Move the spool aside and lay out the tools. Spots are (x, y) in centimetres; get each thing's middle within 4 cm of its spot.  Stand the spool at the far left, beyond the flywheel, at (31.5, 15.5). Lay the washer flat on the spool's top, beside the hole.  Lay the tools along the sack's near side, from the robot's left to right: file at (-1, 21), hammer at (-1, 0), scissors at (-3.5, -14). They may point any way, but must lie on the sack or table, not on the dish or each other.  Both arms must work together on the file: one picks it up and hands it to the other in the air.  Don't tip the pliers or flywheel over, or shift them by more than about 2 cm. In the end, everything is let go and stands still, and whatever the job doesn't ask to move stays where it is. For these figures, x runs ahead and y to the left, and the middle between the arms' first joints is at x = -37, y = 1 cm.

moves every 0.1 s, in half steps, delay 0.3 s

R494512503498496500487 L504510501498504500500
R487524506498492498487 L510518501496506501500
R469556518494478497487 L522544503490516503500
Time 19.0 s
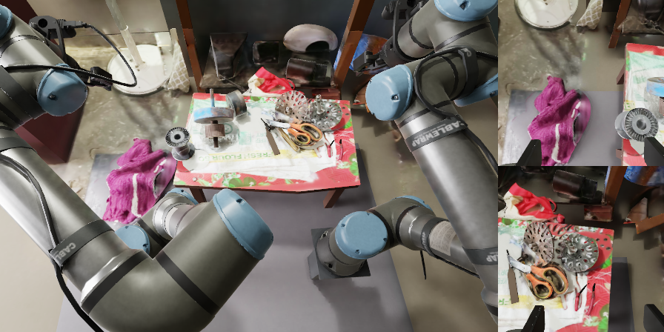C561 R581627393498588548600499505087 L396629382497588547600500507087

R456580524491470495500 L529560506487522506500
R441608533487460494500 L543586508481532508500
R437616534487458492500 L549598509479536507500
R433624535487454492500 L555608509475540507500
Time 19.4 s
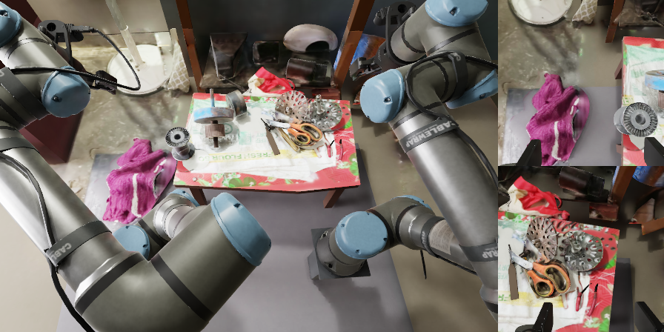C561 R576636395495589545599498517075 L399636382499591542600501499087

R433622535485454492500 L553610509477540509500
R433622535485454492500 L553608509477540509500
R433622535485454492500 L554608507477540509500
R435624534487454492500 L552608507475540509500
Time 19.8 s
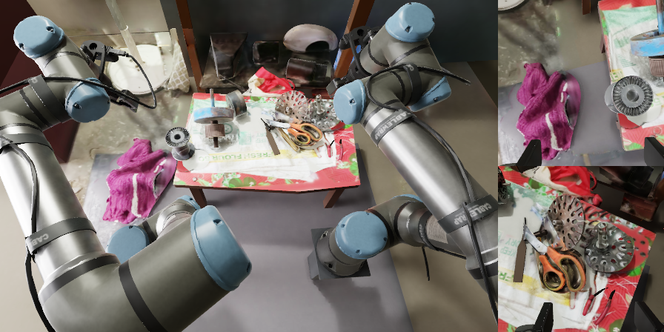C561 R566655401489593536592496540075 L407652384503595531598504479087

R435624532487454492500 L550612507475540509500
R441628531487456492500 L543612508477536507500
R444630529487458492500 L539614507481532506500
R454624524489464494500 L531600506485524504500
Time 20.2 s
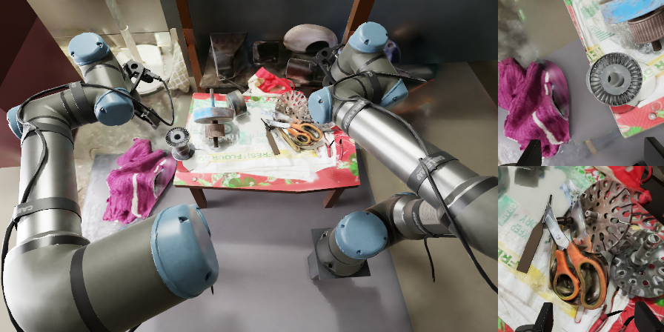C561 R554677407485596524576496565075 L417672385503599515589504454087

R461614519491470495500 L526590503489520505500
R476582511494480497500 L516560502494512503500
R485556506496488497500 L510542501496508503500
R494524501 L502516500
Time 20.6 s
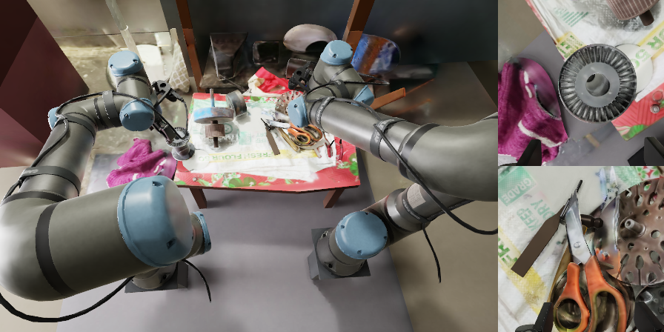C561 R545700412485598512557498582075 L424692386501600503578501438087

R496512501 L500508500
hold
hold
hold
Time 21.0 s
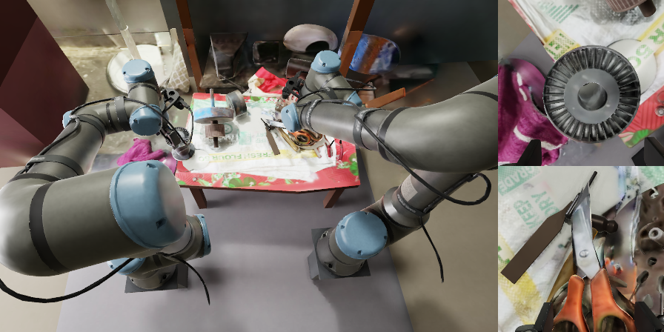C561 R542709413485599509551500586075 L425699386500600500575500434087

hold
R494504503 L502510502
R489508507498500500500 L502522502
R482516512 L504544503
R478522513496500499500 L506556503
R483524510 L509550505
R489520507 L511538508
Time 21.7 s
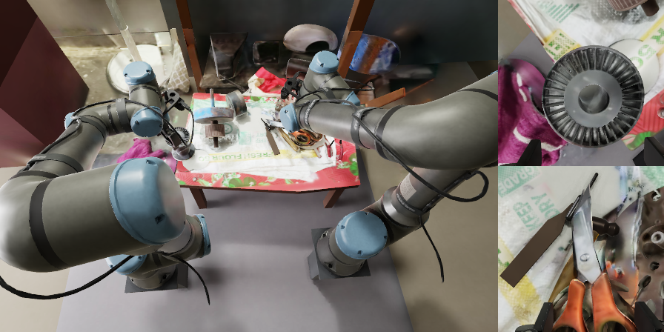C561 R541710414486599509551500586075 L425701387500600500575500434087

R496518503 L513520512
R498520500 L512512514
R500520498 L509502509
R500518498 L503500504
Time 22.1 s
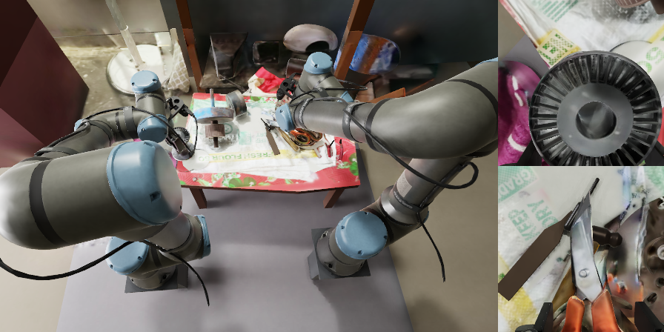C561 R538714416486599507551501586075 L427709388500600500575500434087

R500512498498502500460 L500498500500500500465
R500506498498502500460 L500496500500500500465
R500502498498500500460 L500496500500500500465
R500500500500500500460 L500498502500500500468
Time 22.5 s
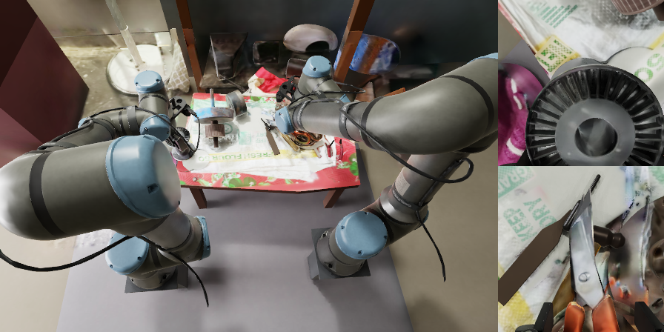C561 R538717416486599507551501586074 L428710389500600500575500434087

R500500500500500500460 L500498502500500500468
R500500500500500500460 L500498502500500500468
hold
hold
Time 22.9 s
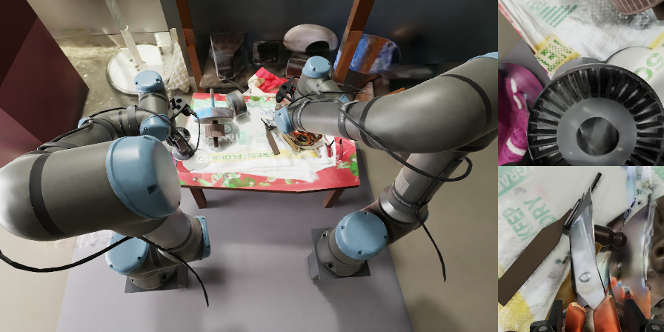C561 R538717416486599507551502586058 L428710389500600500575500434084

R502494498 L497486506
R502488498 L495472507
R500468498 L480464546500508500490
R498452500 L467464578500514500490
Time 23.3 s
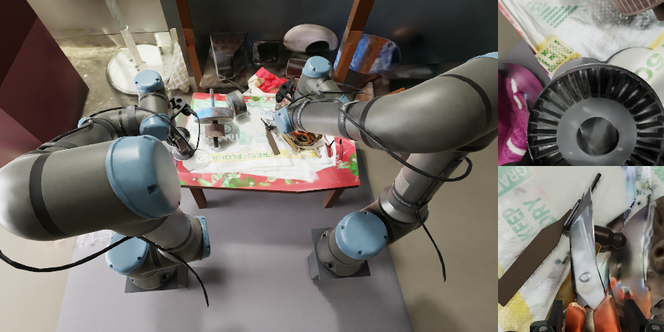C561 R538717416486599507551502586058 L428710389500600500575500434084

R487452474 L452478617500522500490
R477464448502498502490 L449490626500524500490
R466484421504496503490 L459500638500524500490
R463496414504494503490 L475502640500524500490
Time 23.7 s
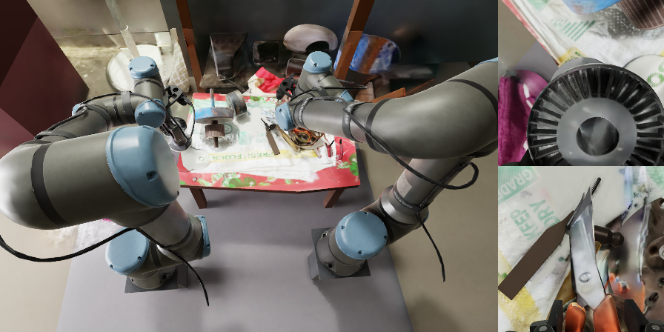C561 R538712415486599506551502586058 L424704399500600500571500430084

R459510412504494503490 L514506639500524500490
R461514414503494504490 L540508637500526500490
R462524418505490507490 L574508625498524500490
R466530423509484509490 L585508616498522500490
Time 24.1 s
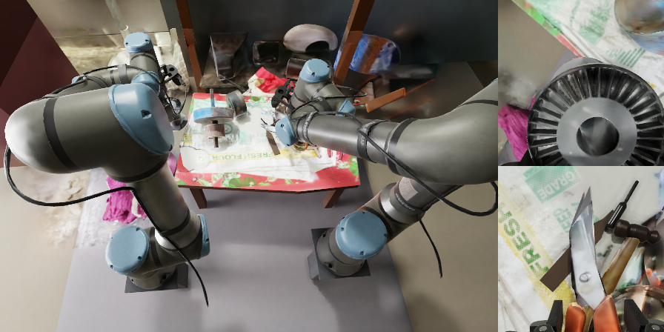C561 R532709402485599508549501587058 L417703424499600500560500420084

R472534438509484509490 L592510599500520500490
R478530451507486509490 L587510590500518500490
R486522470503492504490 L564508561500512500490
R491514479503494504490 L545506542500508500490
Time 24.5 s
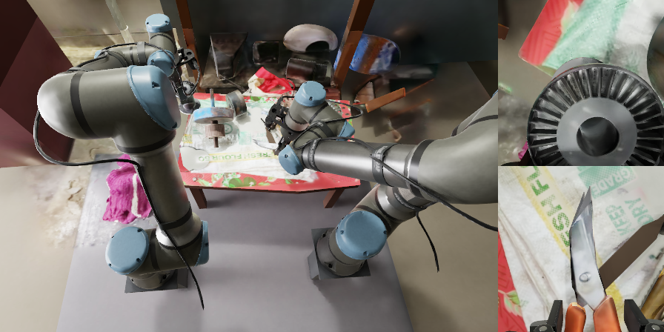C561 R525715386479597511541499591058 L432704449500600500546500411084

R495506491 L520504515
R499504496 L509502507
hold
hold
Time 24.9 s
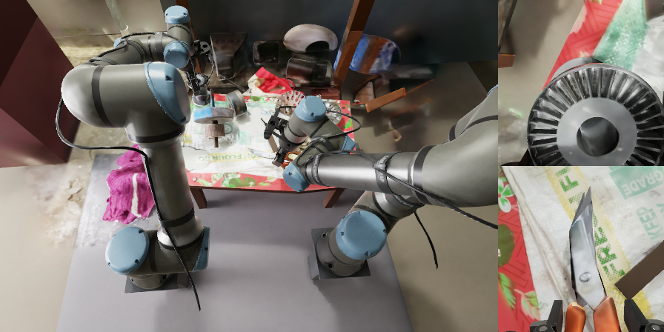C561 R523718382476596512537498593058 L441705457500600500541500409084

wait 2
R502510500 L502510500
R502518500 L502520500
R502528500 L502526500
R500532500 L500524500
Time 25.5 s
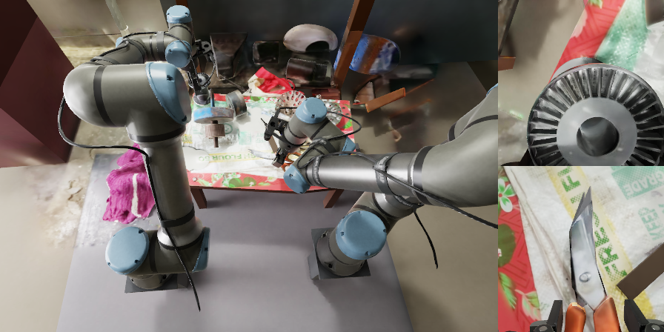C561 R522718381475596512537498593058 L441706458500600500540500408084

R500528500 L500514500500500500514
R500522500 L500506500
R500510500500500500517 L500506500
R500506500500500500517 L500510500
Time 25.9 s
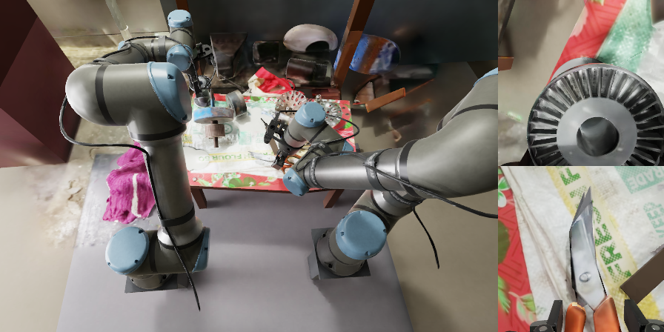C561 R522723381475596512537498593058 L441709458500600500540500408084

R502502500500500500517 L500508498
R502500500500500500514 L500504498
hold
hold
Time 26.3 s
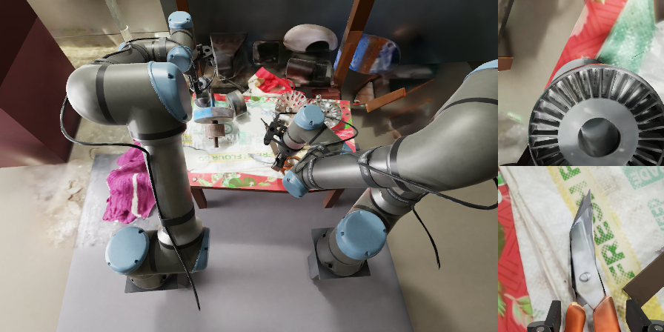C561 R522725382475596512537498593068 L441710458500600500540500408087

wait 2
R500492500 L489498494
R500486500 L475498489
R498464502 L448494465500496500460
R498450502 L430490446500492500460
R501440522496508497463 L436488407500478500460
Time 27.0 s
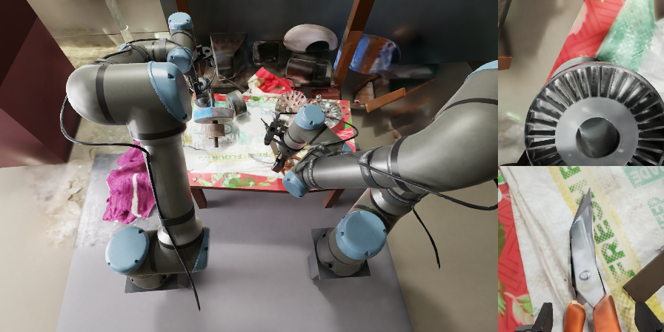C561 R523725381475596512537498593075 L440711457500600500540500408087

R507444541495518493463 L453488383500468500467
R511464572489534488464 L478494362500462500482
R514484589488544486481 L486498363500464500491
R516502603486550484500 L504508363500468500500
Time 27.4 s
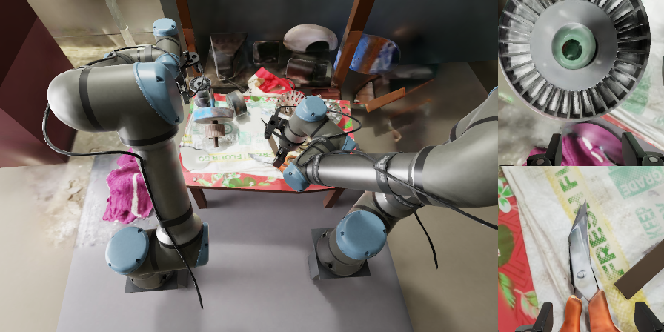C561 R523716383477597511539499592066 L430710445500600500548500412051

R518504603486550484500 L514512365502472500500
R517508597484548484500 L528520367502476500500
R518510593484550484500 L534522367500476500500
R514518577488538486500 L542526370500478500500
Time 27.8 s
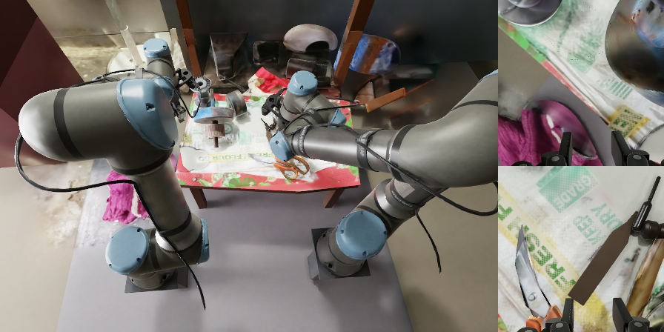C561 R525713399488599508562501578038 L428711420500600499566500425038

R512524564493528491500 L544528371500480500500
R507524539497514496500 L545530373502482500500
R505518525498510498500 L545530373500480500500
R501510510 L544526383500482500500
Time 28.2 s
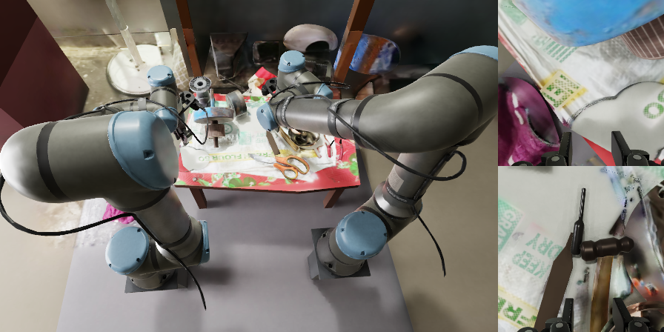C561 R528716416499600501582500557038 L436716393500600500577500436038

R501506506 L541524392500484498500
L528518425500490498500
L519512450500492500500
L507504481
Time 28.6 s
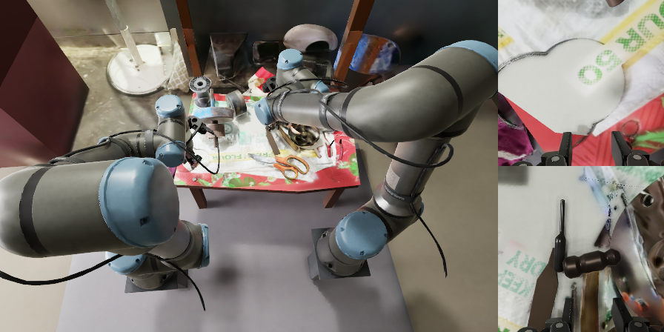C561 R529718419500600500585500553038 L443720373500600499583500444038

L503500490
hold
hold
hold
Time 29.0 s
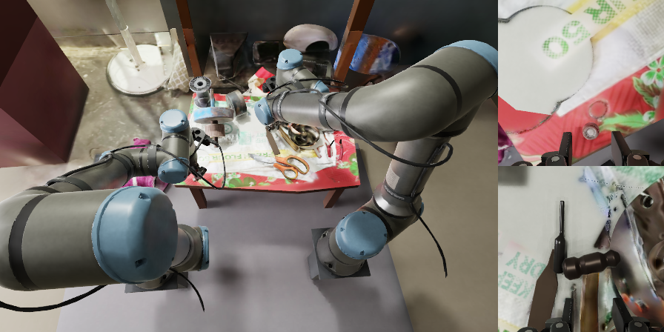C561 R529718419500600500585500553038 L446722364500600499585500448038

hold
R498510498 L500508498
R498522498 L500516498
R499534496498498500500 L500522498
R501538496 L500524498
R501534496 L500522500
R501528496 L500518500
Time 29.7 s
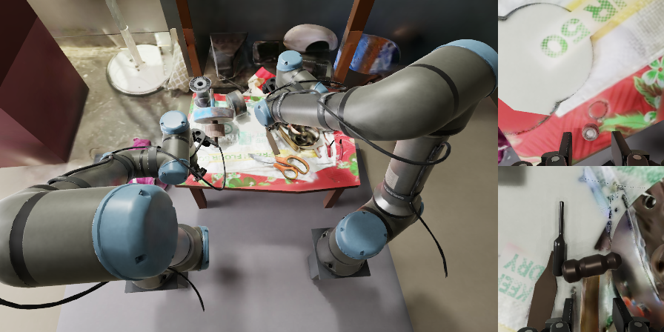C561 R529721420500600500585500553038 L446724364500600499585500448038

R501516496500498500461 L500510500500500500462
R501508496500498500461 L500506500500500500462
R500502498500500500462 L500502500500500500462
R500500498500500500478 L500500500500500500478
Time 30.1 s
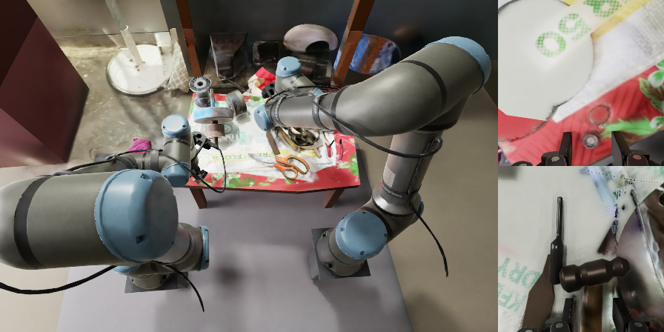C561 R529726419500600500584500554038 L446727364500600499585500448038

R500500498500500500479 L500500500500500500484
R498500498500500500479 L500500500500500500484
R497496496500510500490 L499486504500500500484
R495490493500518500490 L499474506
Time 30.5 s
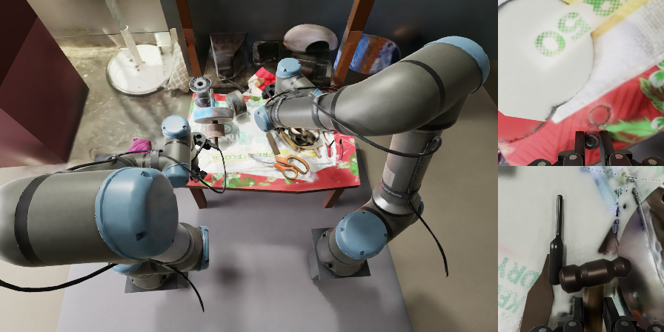C561 R529726419500600500584500554022 L446728364500600499585500448016

R493486489500536500490 L494442529
R490484487500548500490 L490420547502502500490
R488476484500552500490 L478418588502506500490
R490468487500546500490 L471432609500508500490
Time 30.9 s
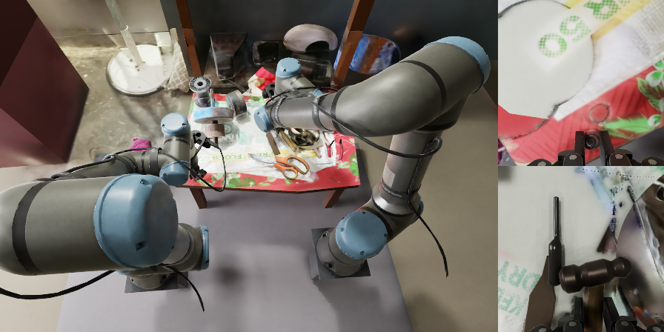C561 R528725419500600500589500545022 L446724365500600499585500448016

R480456481500528500490 L464448630500510500490
R469448476500516500490 L463450628500510500490
R441460458500484500490 L462452630500510500490
R427480446500462500490 L462452630500508500490
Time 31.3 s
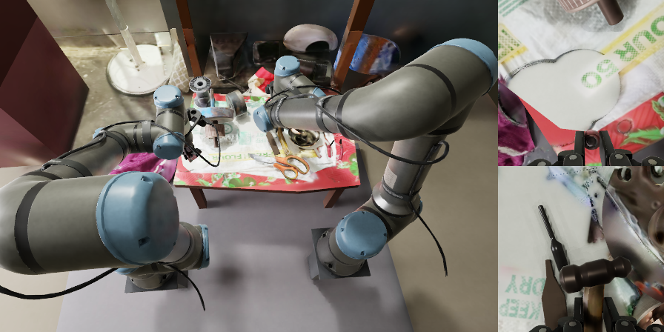C561 R527721416500600500598500519022 L442711380500600500584500445016

R412498434500444500490 L468454631500508500490
R414500432500444500490 L472458631500510500490
R413500430500444502490 L488462636498512500490
R412500432500444502490 L498468639500512500490
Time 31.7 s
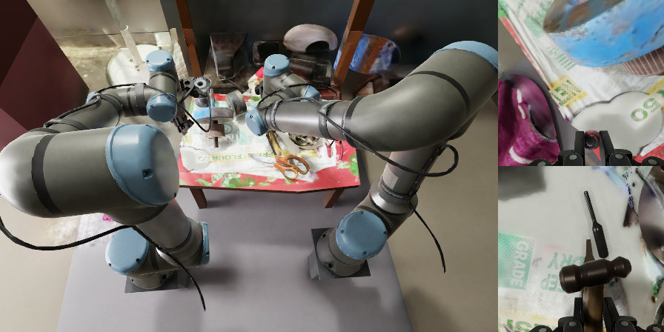C561 R516716409500600500595500530022 L435702404500600500580500440016

R412502434500448502490 L518478640500512500490
R414506434500450500490 L528484639500514500490
R429516444500468500490 L540492626498514500490
R444526452500486500490 L541498612500512500490
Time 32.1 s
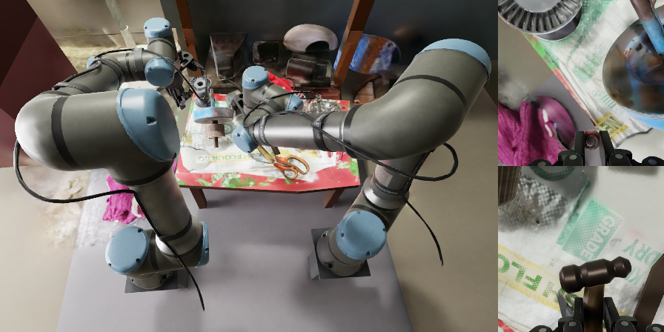C561 R498716395500600500577500564022 L433695432500600500575500434016

R466524471 L534502577500508500490
R477518479 L525504552500506500490
R489508490 L511502522
R495504493 L505502511
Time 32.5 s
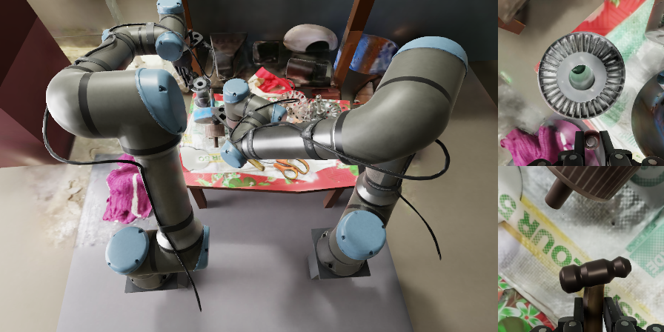C561 R488719387499600500567500574022 L440694451500600500571500429016

hold
hold
hold
hold
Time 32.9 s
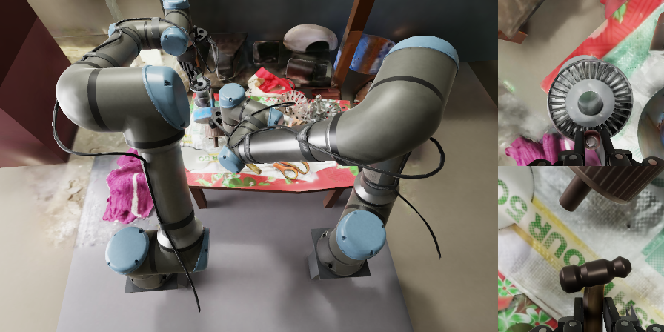C561 R486720386499600500567500574022 L442694455500600500569500428016

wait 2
R500506500 L500508500
R500514500 L502514498
R500522500 L502522498
R500526500 L502524498
R500522500 L502522498
R500518500 L502516498
R500510500500500500517 L502510498500500500517
R500506500500500500517 L502506500500500500517
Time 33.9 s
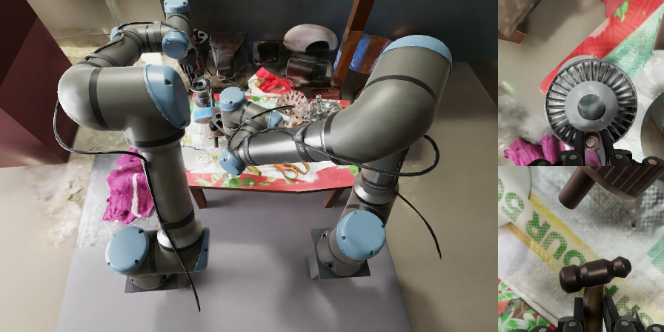C561 R486724386499600500567500574022 L442697455500600500569500428016

R500502500500500500517 L502502500500500500517
R502502500500500498510 L502500500500500500510
hold
hold
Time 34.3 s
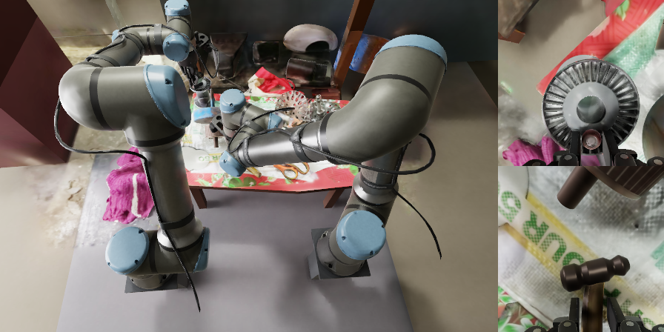C561 R486725386499600500567500574033 L442699455500600499569500428028

hold
hold
R500494500 L500488500
R500486500 L500474500
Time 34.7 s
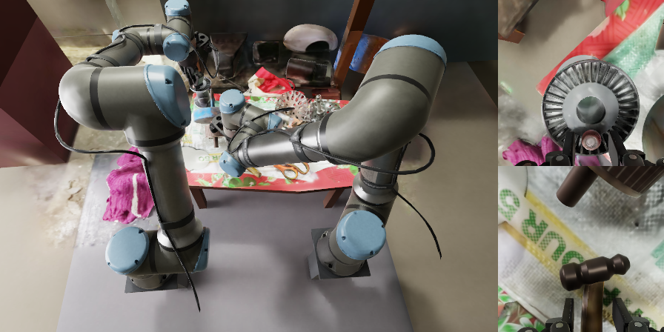C561 R486726385500600500567500574038 L442699455500600499569500428033

R500468500 L496458471503506492513
R502452502 L492452442508514487513
R525446509505510505506 L483464399513524476513
R548450519513520510506 L480478380516528472500
R577472526519532513506 L484492365516530468500
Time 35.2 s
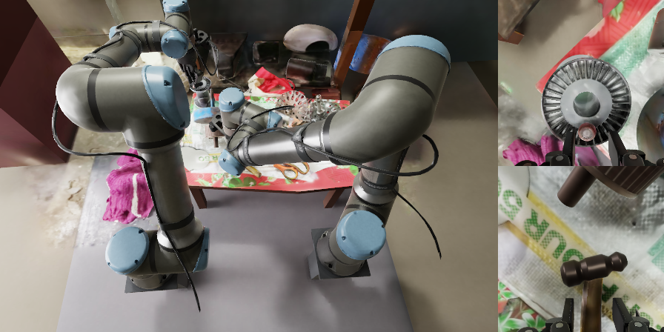C561 R486723385500600500567500574038 L442695452502600500568499426038

R587488530520536513500 L494496366516530470500
R597502531520538513500 L506506366516528470500
R595504531522538515500 L514512367516528472500
R591512530522536515500 L524520368514528472500
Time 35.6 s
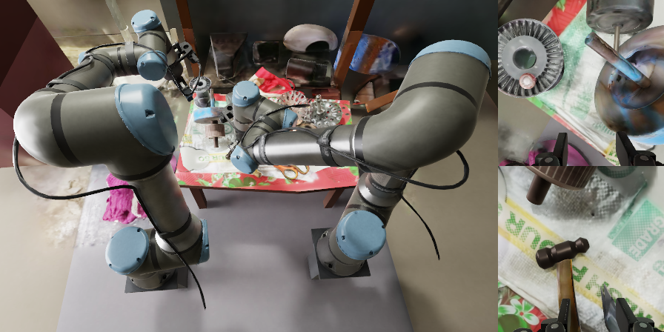C561 R495715389496600508576498564044 L439691431521598507553495416046

R587518528520534513500 L530524369514528472500
R571522524515528510500 L535530372514526474500
R558522518513522508500 L539532372514524474500
R537518513507514505500 L538530384513522478500
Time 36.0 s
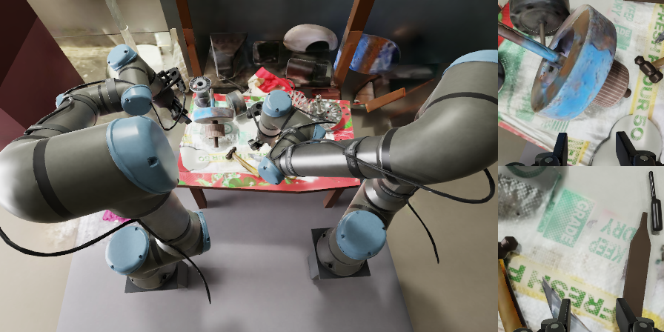C561 R514718395490596525591498542044 L443694403542590510534495406046

R527514508506510503500 L536528396511520479500
R512506504 L526520429508514487500
R506502501 L517514452505510491500
L507506479503504494500
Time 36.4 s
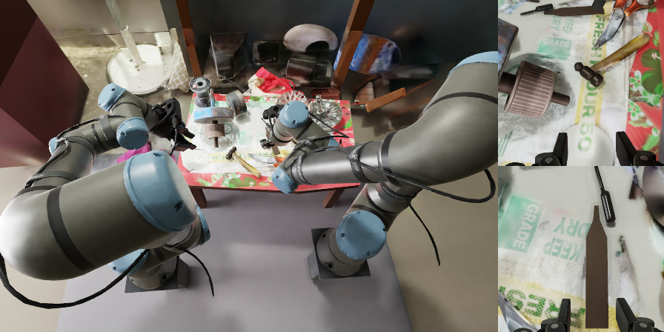C561 R521721397490594532595499532044 L449699384556582510521498402046

L501504490
hold
hold
hold
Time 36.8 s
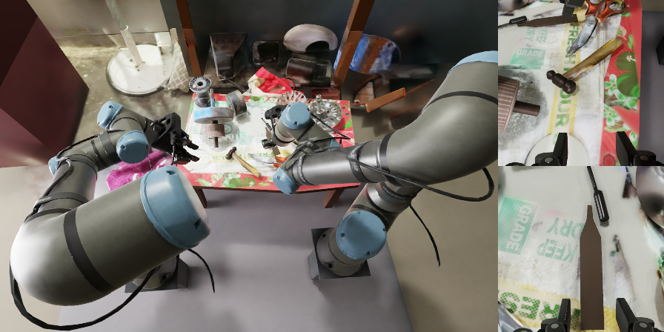C561 R522721398490594533595500531044 L452702376561579509515500401046

hold
R502508500
R502516500
R502524500
R500526500
R500522500
R500520498
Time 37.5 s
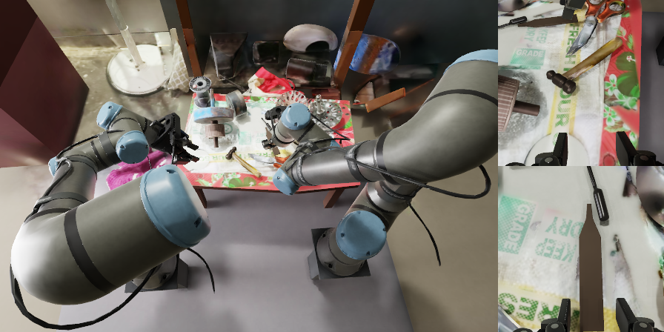C561 R523723398490594533595500531044 L452702375561579509515500401046

R500512498500500500460
R500508498500500500460
R500502500500500500460
R500502500500500500473
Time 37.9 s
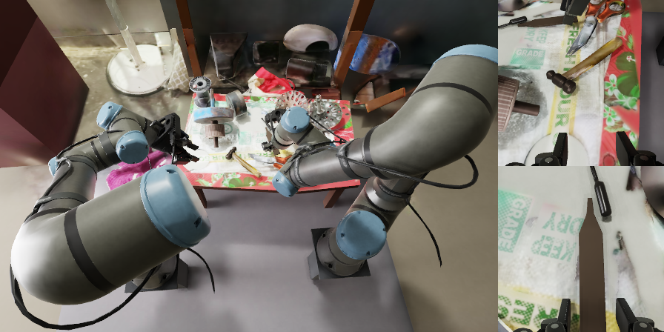C561 R523726398490594533595500531044 L452702375561579509515500401046

R500502498500500500476
R500502498500500500476
R500488498500488500476
R500476498498476500490
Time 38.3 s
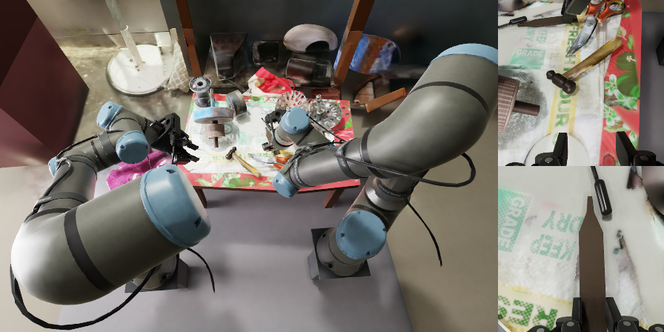C561 R523727398490594533595500531024 L452702375561579509515500401046

R493446495500470500490
R485428492500474500490
R460436470502458502490
R438462451500438502490
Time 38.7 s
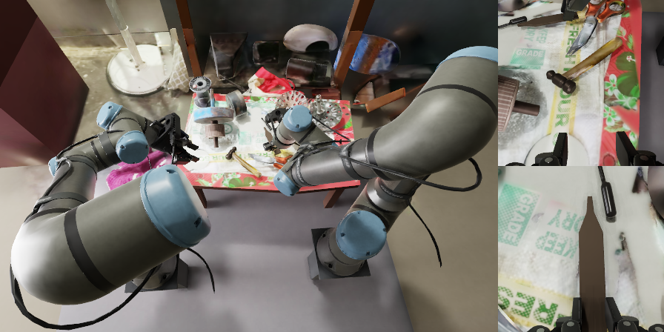C561 R523724397487594531592500539024 L452702375561579509515500401046

R418484433500424500490
R413488430500424500490
R399490438500424500490
R392490449500424502490
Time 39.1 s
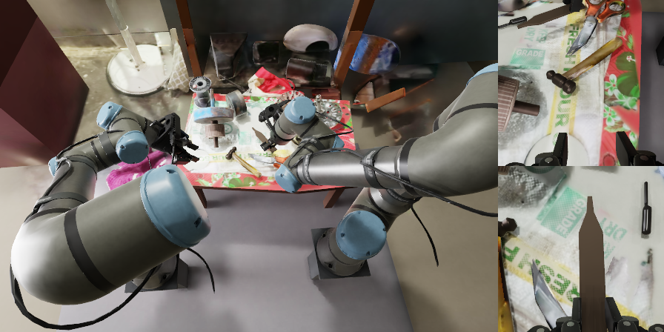C561 R515715391478594526576500565024 L452702375561579509515500401046

R388492465500424500490
R388492475500426500490
R389492487500430500490
R390492495500434500490
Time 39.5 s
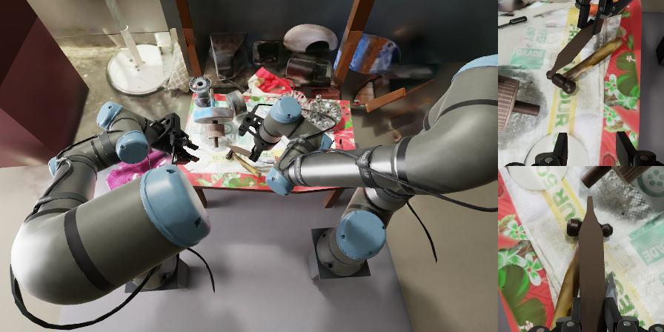C561 R497713381468594513537500593024 L452702375561579509515500401046

R417494499500452500490
R443496501500468500490
R476500499500488500490
R488500500500494500490
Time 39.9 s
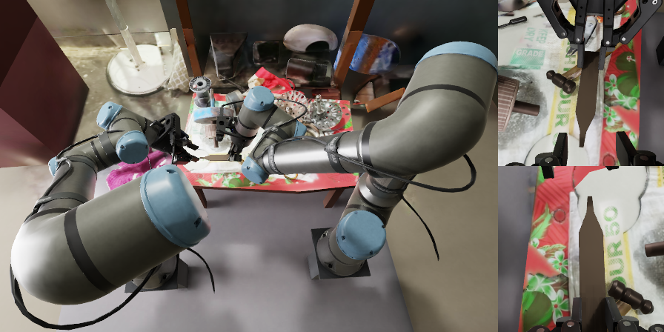C561 R477711379466594499495500600024 L452702375561579509515500401046

hold
hold
hold
L508510501
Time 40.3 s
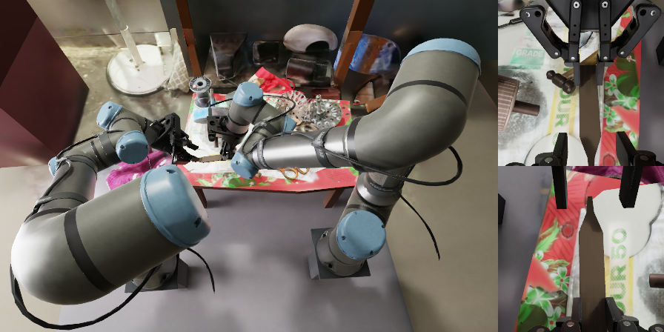C561 R473711379466594495485500599024 L452702375561579509515500401046

L514522502
L526540501
L530550502
L528542502
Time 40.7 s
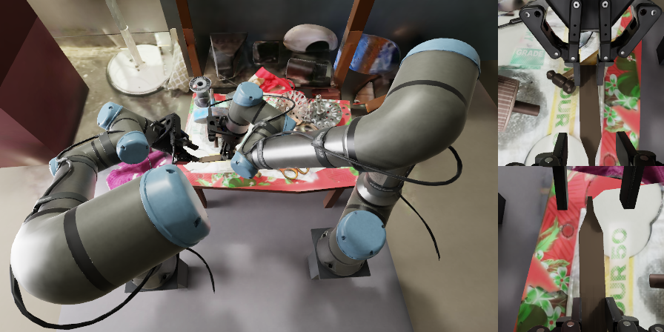C561 R473711379466594495485500599024 L453703376561579510515500401046

L520528503
L510512501500500498460
L506506501500500498460
L502502500500500498460
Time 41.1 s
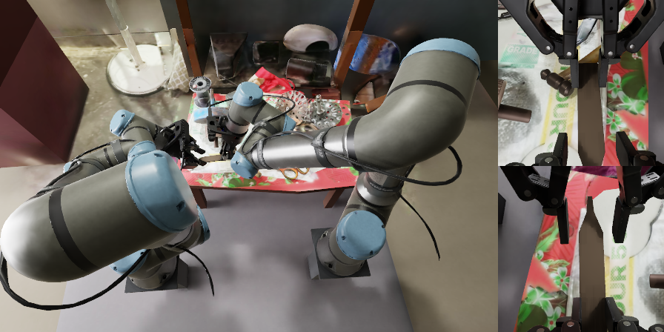C561 R472711379466594495485500599024 L458710376561579510515500401046

L500500500500500500470
L500500500500500500475
L500500500500500500475
L500500500500500500475
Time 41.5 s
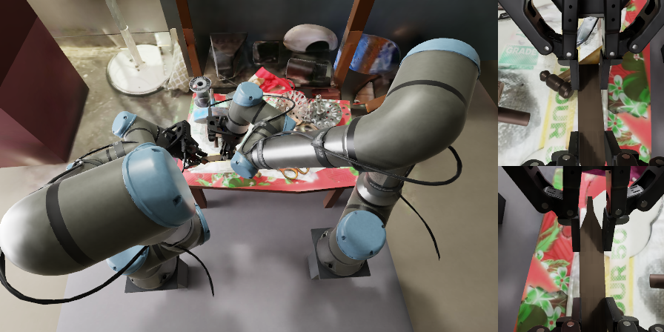C561 R472711379466594495485500599024 L458711376562578510515500401025

hold
R500500500500500500524
R500500500500500500524
R510496501500500500524
R520490503500500500517
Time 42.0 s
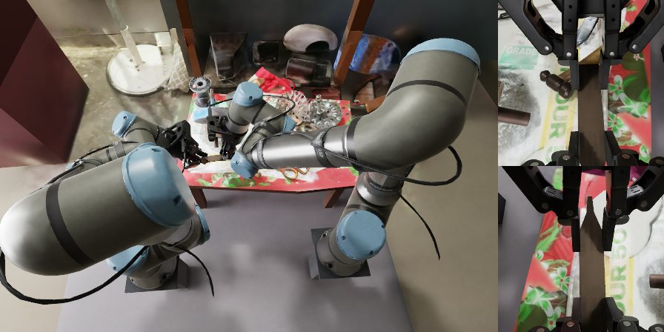C561 R472711379466594495485500599024 L458711376562578510515500401025

R552478505500500500540 L488502500500492500490
R574470506500500500540 L473504503500484500490
R604460508500500500539 L437510506500462502490
R614458507500500500525 L410516508500446502490
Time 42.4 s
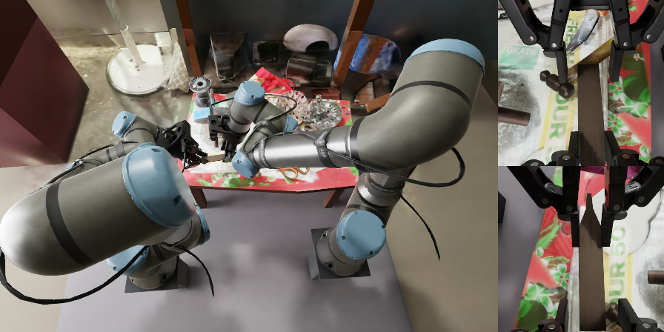C561 R476709379466594495485500599049 L458711376562578510516500401025

R624454507500500500512 L408532508500444502490
R622454506 L424544508500454500490
R622454506 L461554503498476500490
R622454506 L484556502498490500490
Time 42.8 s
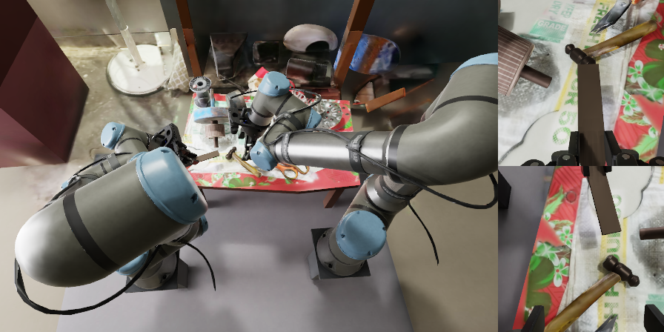C561 R493703381466594495485499599088 L446714377557579524539500408025

R612460505 L500546500
R600464505 L500532500
R568474505 L500514498500500500517
R544480504 L500506498500500500517
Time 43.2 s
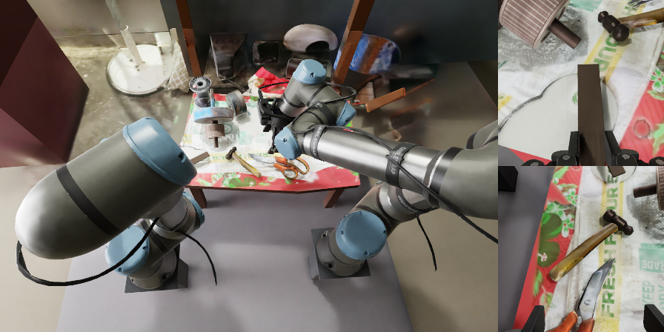C561 R515694382466594495485499599087 L439723378552579532553500415025

R518492500 L500502500500500500517
R508496499 L500500502500500500512
hold
hold
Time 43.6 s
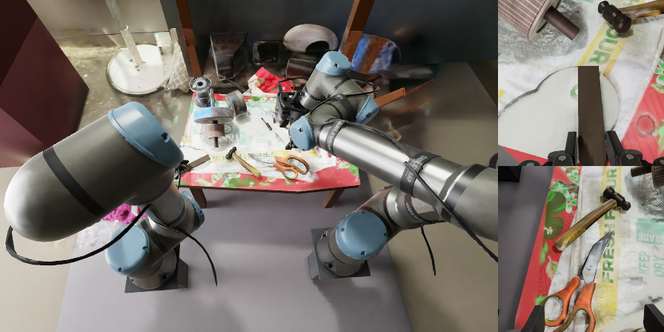C561 R527690383466594495485500599087 L439726378552579532553500415035

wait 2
L496490497
L494480497
L480452495502500500540
L469434494500500500540
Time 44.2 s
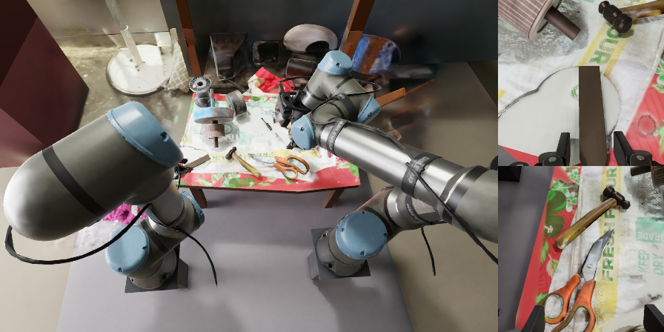C561 R527690383466594495485499599087 L439726378553579532553500415041

L454422496502500502540
L448428497500500502533
L458448498500500502520
L470466498500500500507
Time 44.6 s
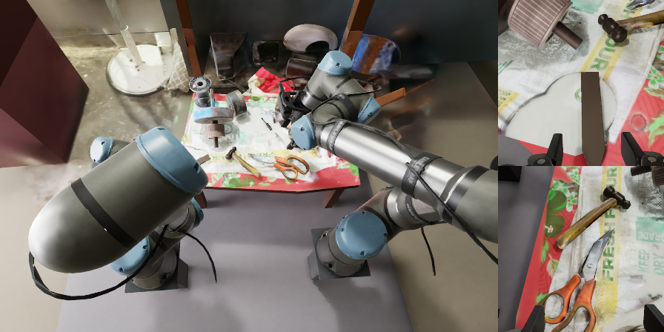C561 R527690383466594495485499599087 L436717377553579532553500415060

L488486498
L494494499
hold
hold
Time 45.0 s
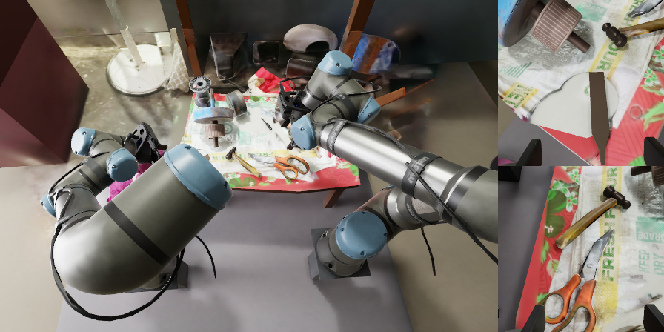C561 R527690383466594495485499599087 L429708376552579532553500415087

hold
hold
hold
hold
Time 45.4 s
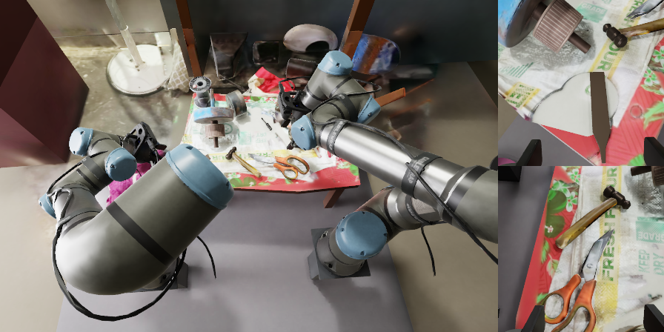C561 R527690383466594495485499599087 L429707376552579532553500415087

hold
hold
hold
hold
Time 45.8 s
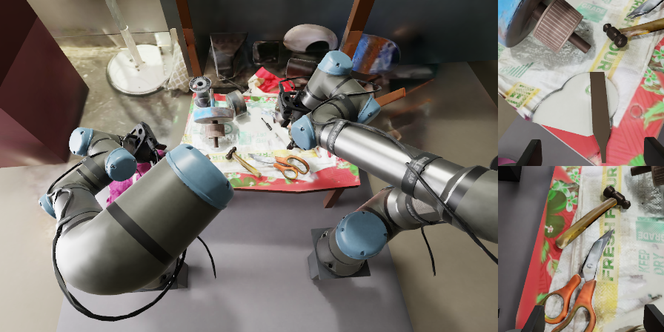C561 R527690383466594495485499599087 L429707376552579532553500415087

hold
hold
hold
hold
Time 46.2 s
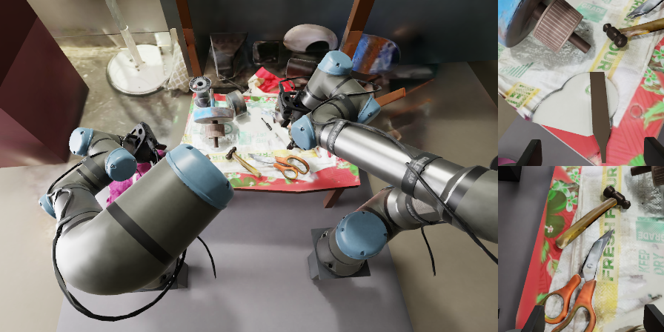C561 R527690383466594495485499599087 L429708376552579532553500415087

done
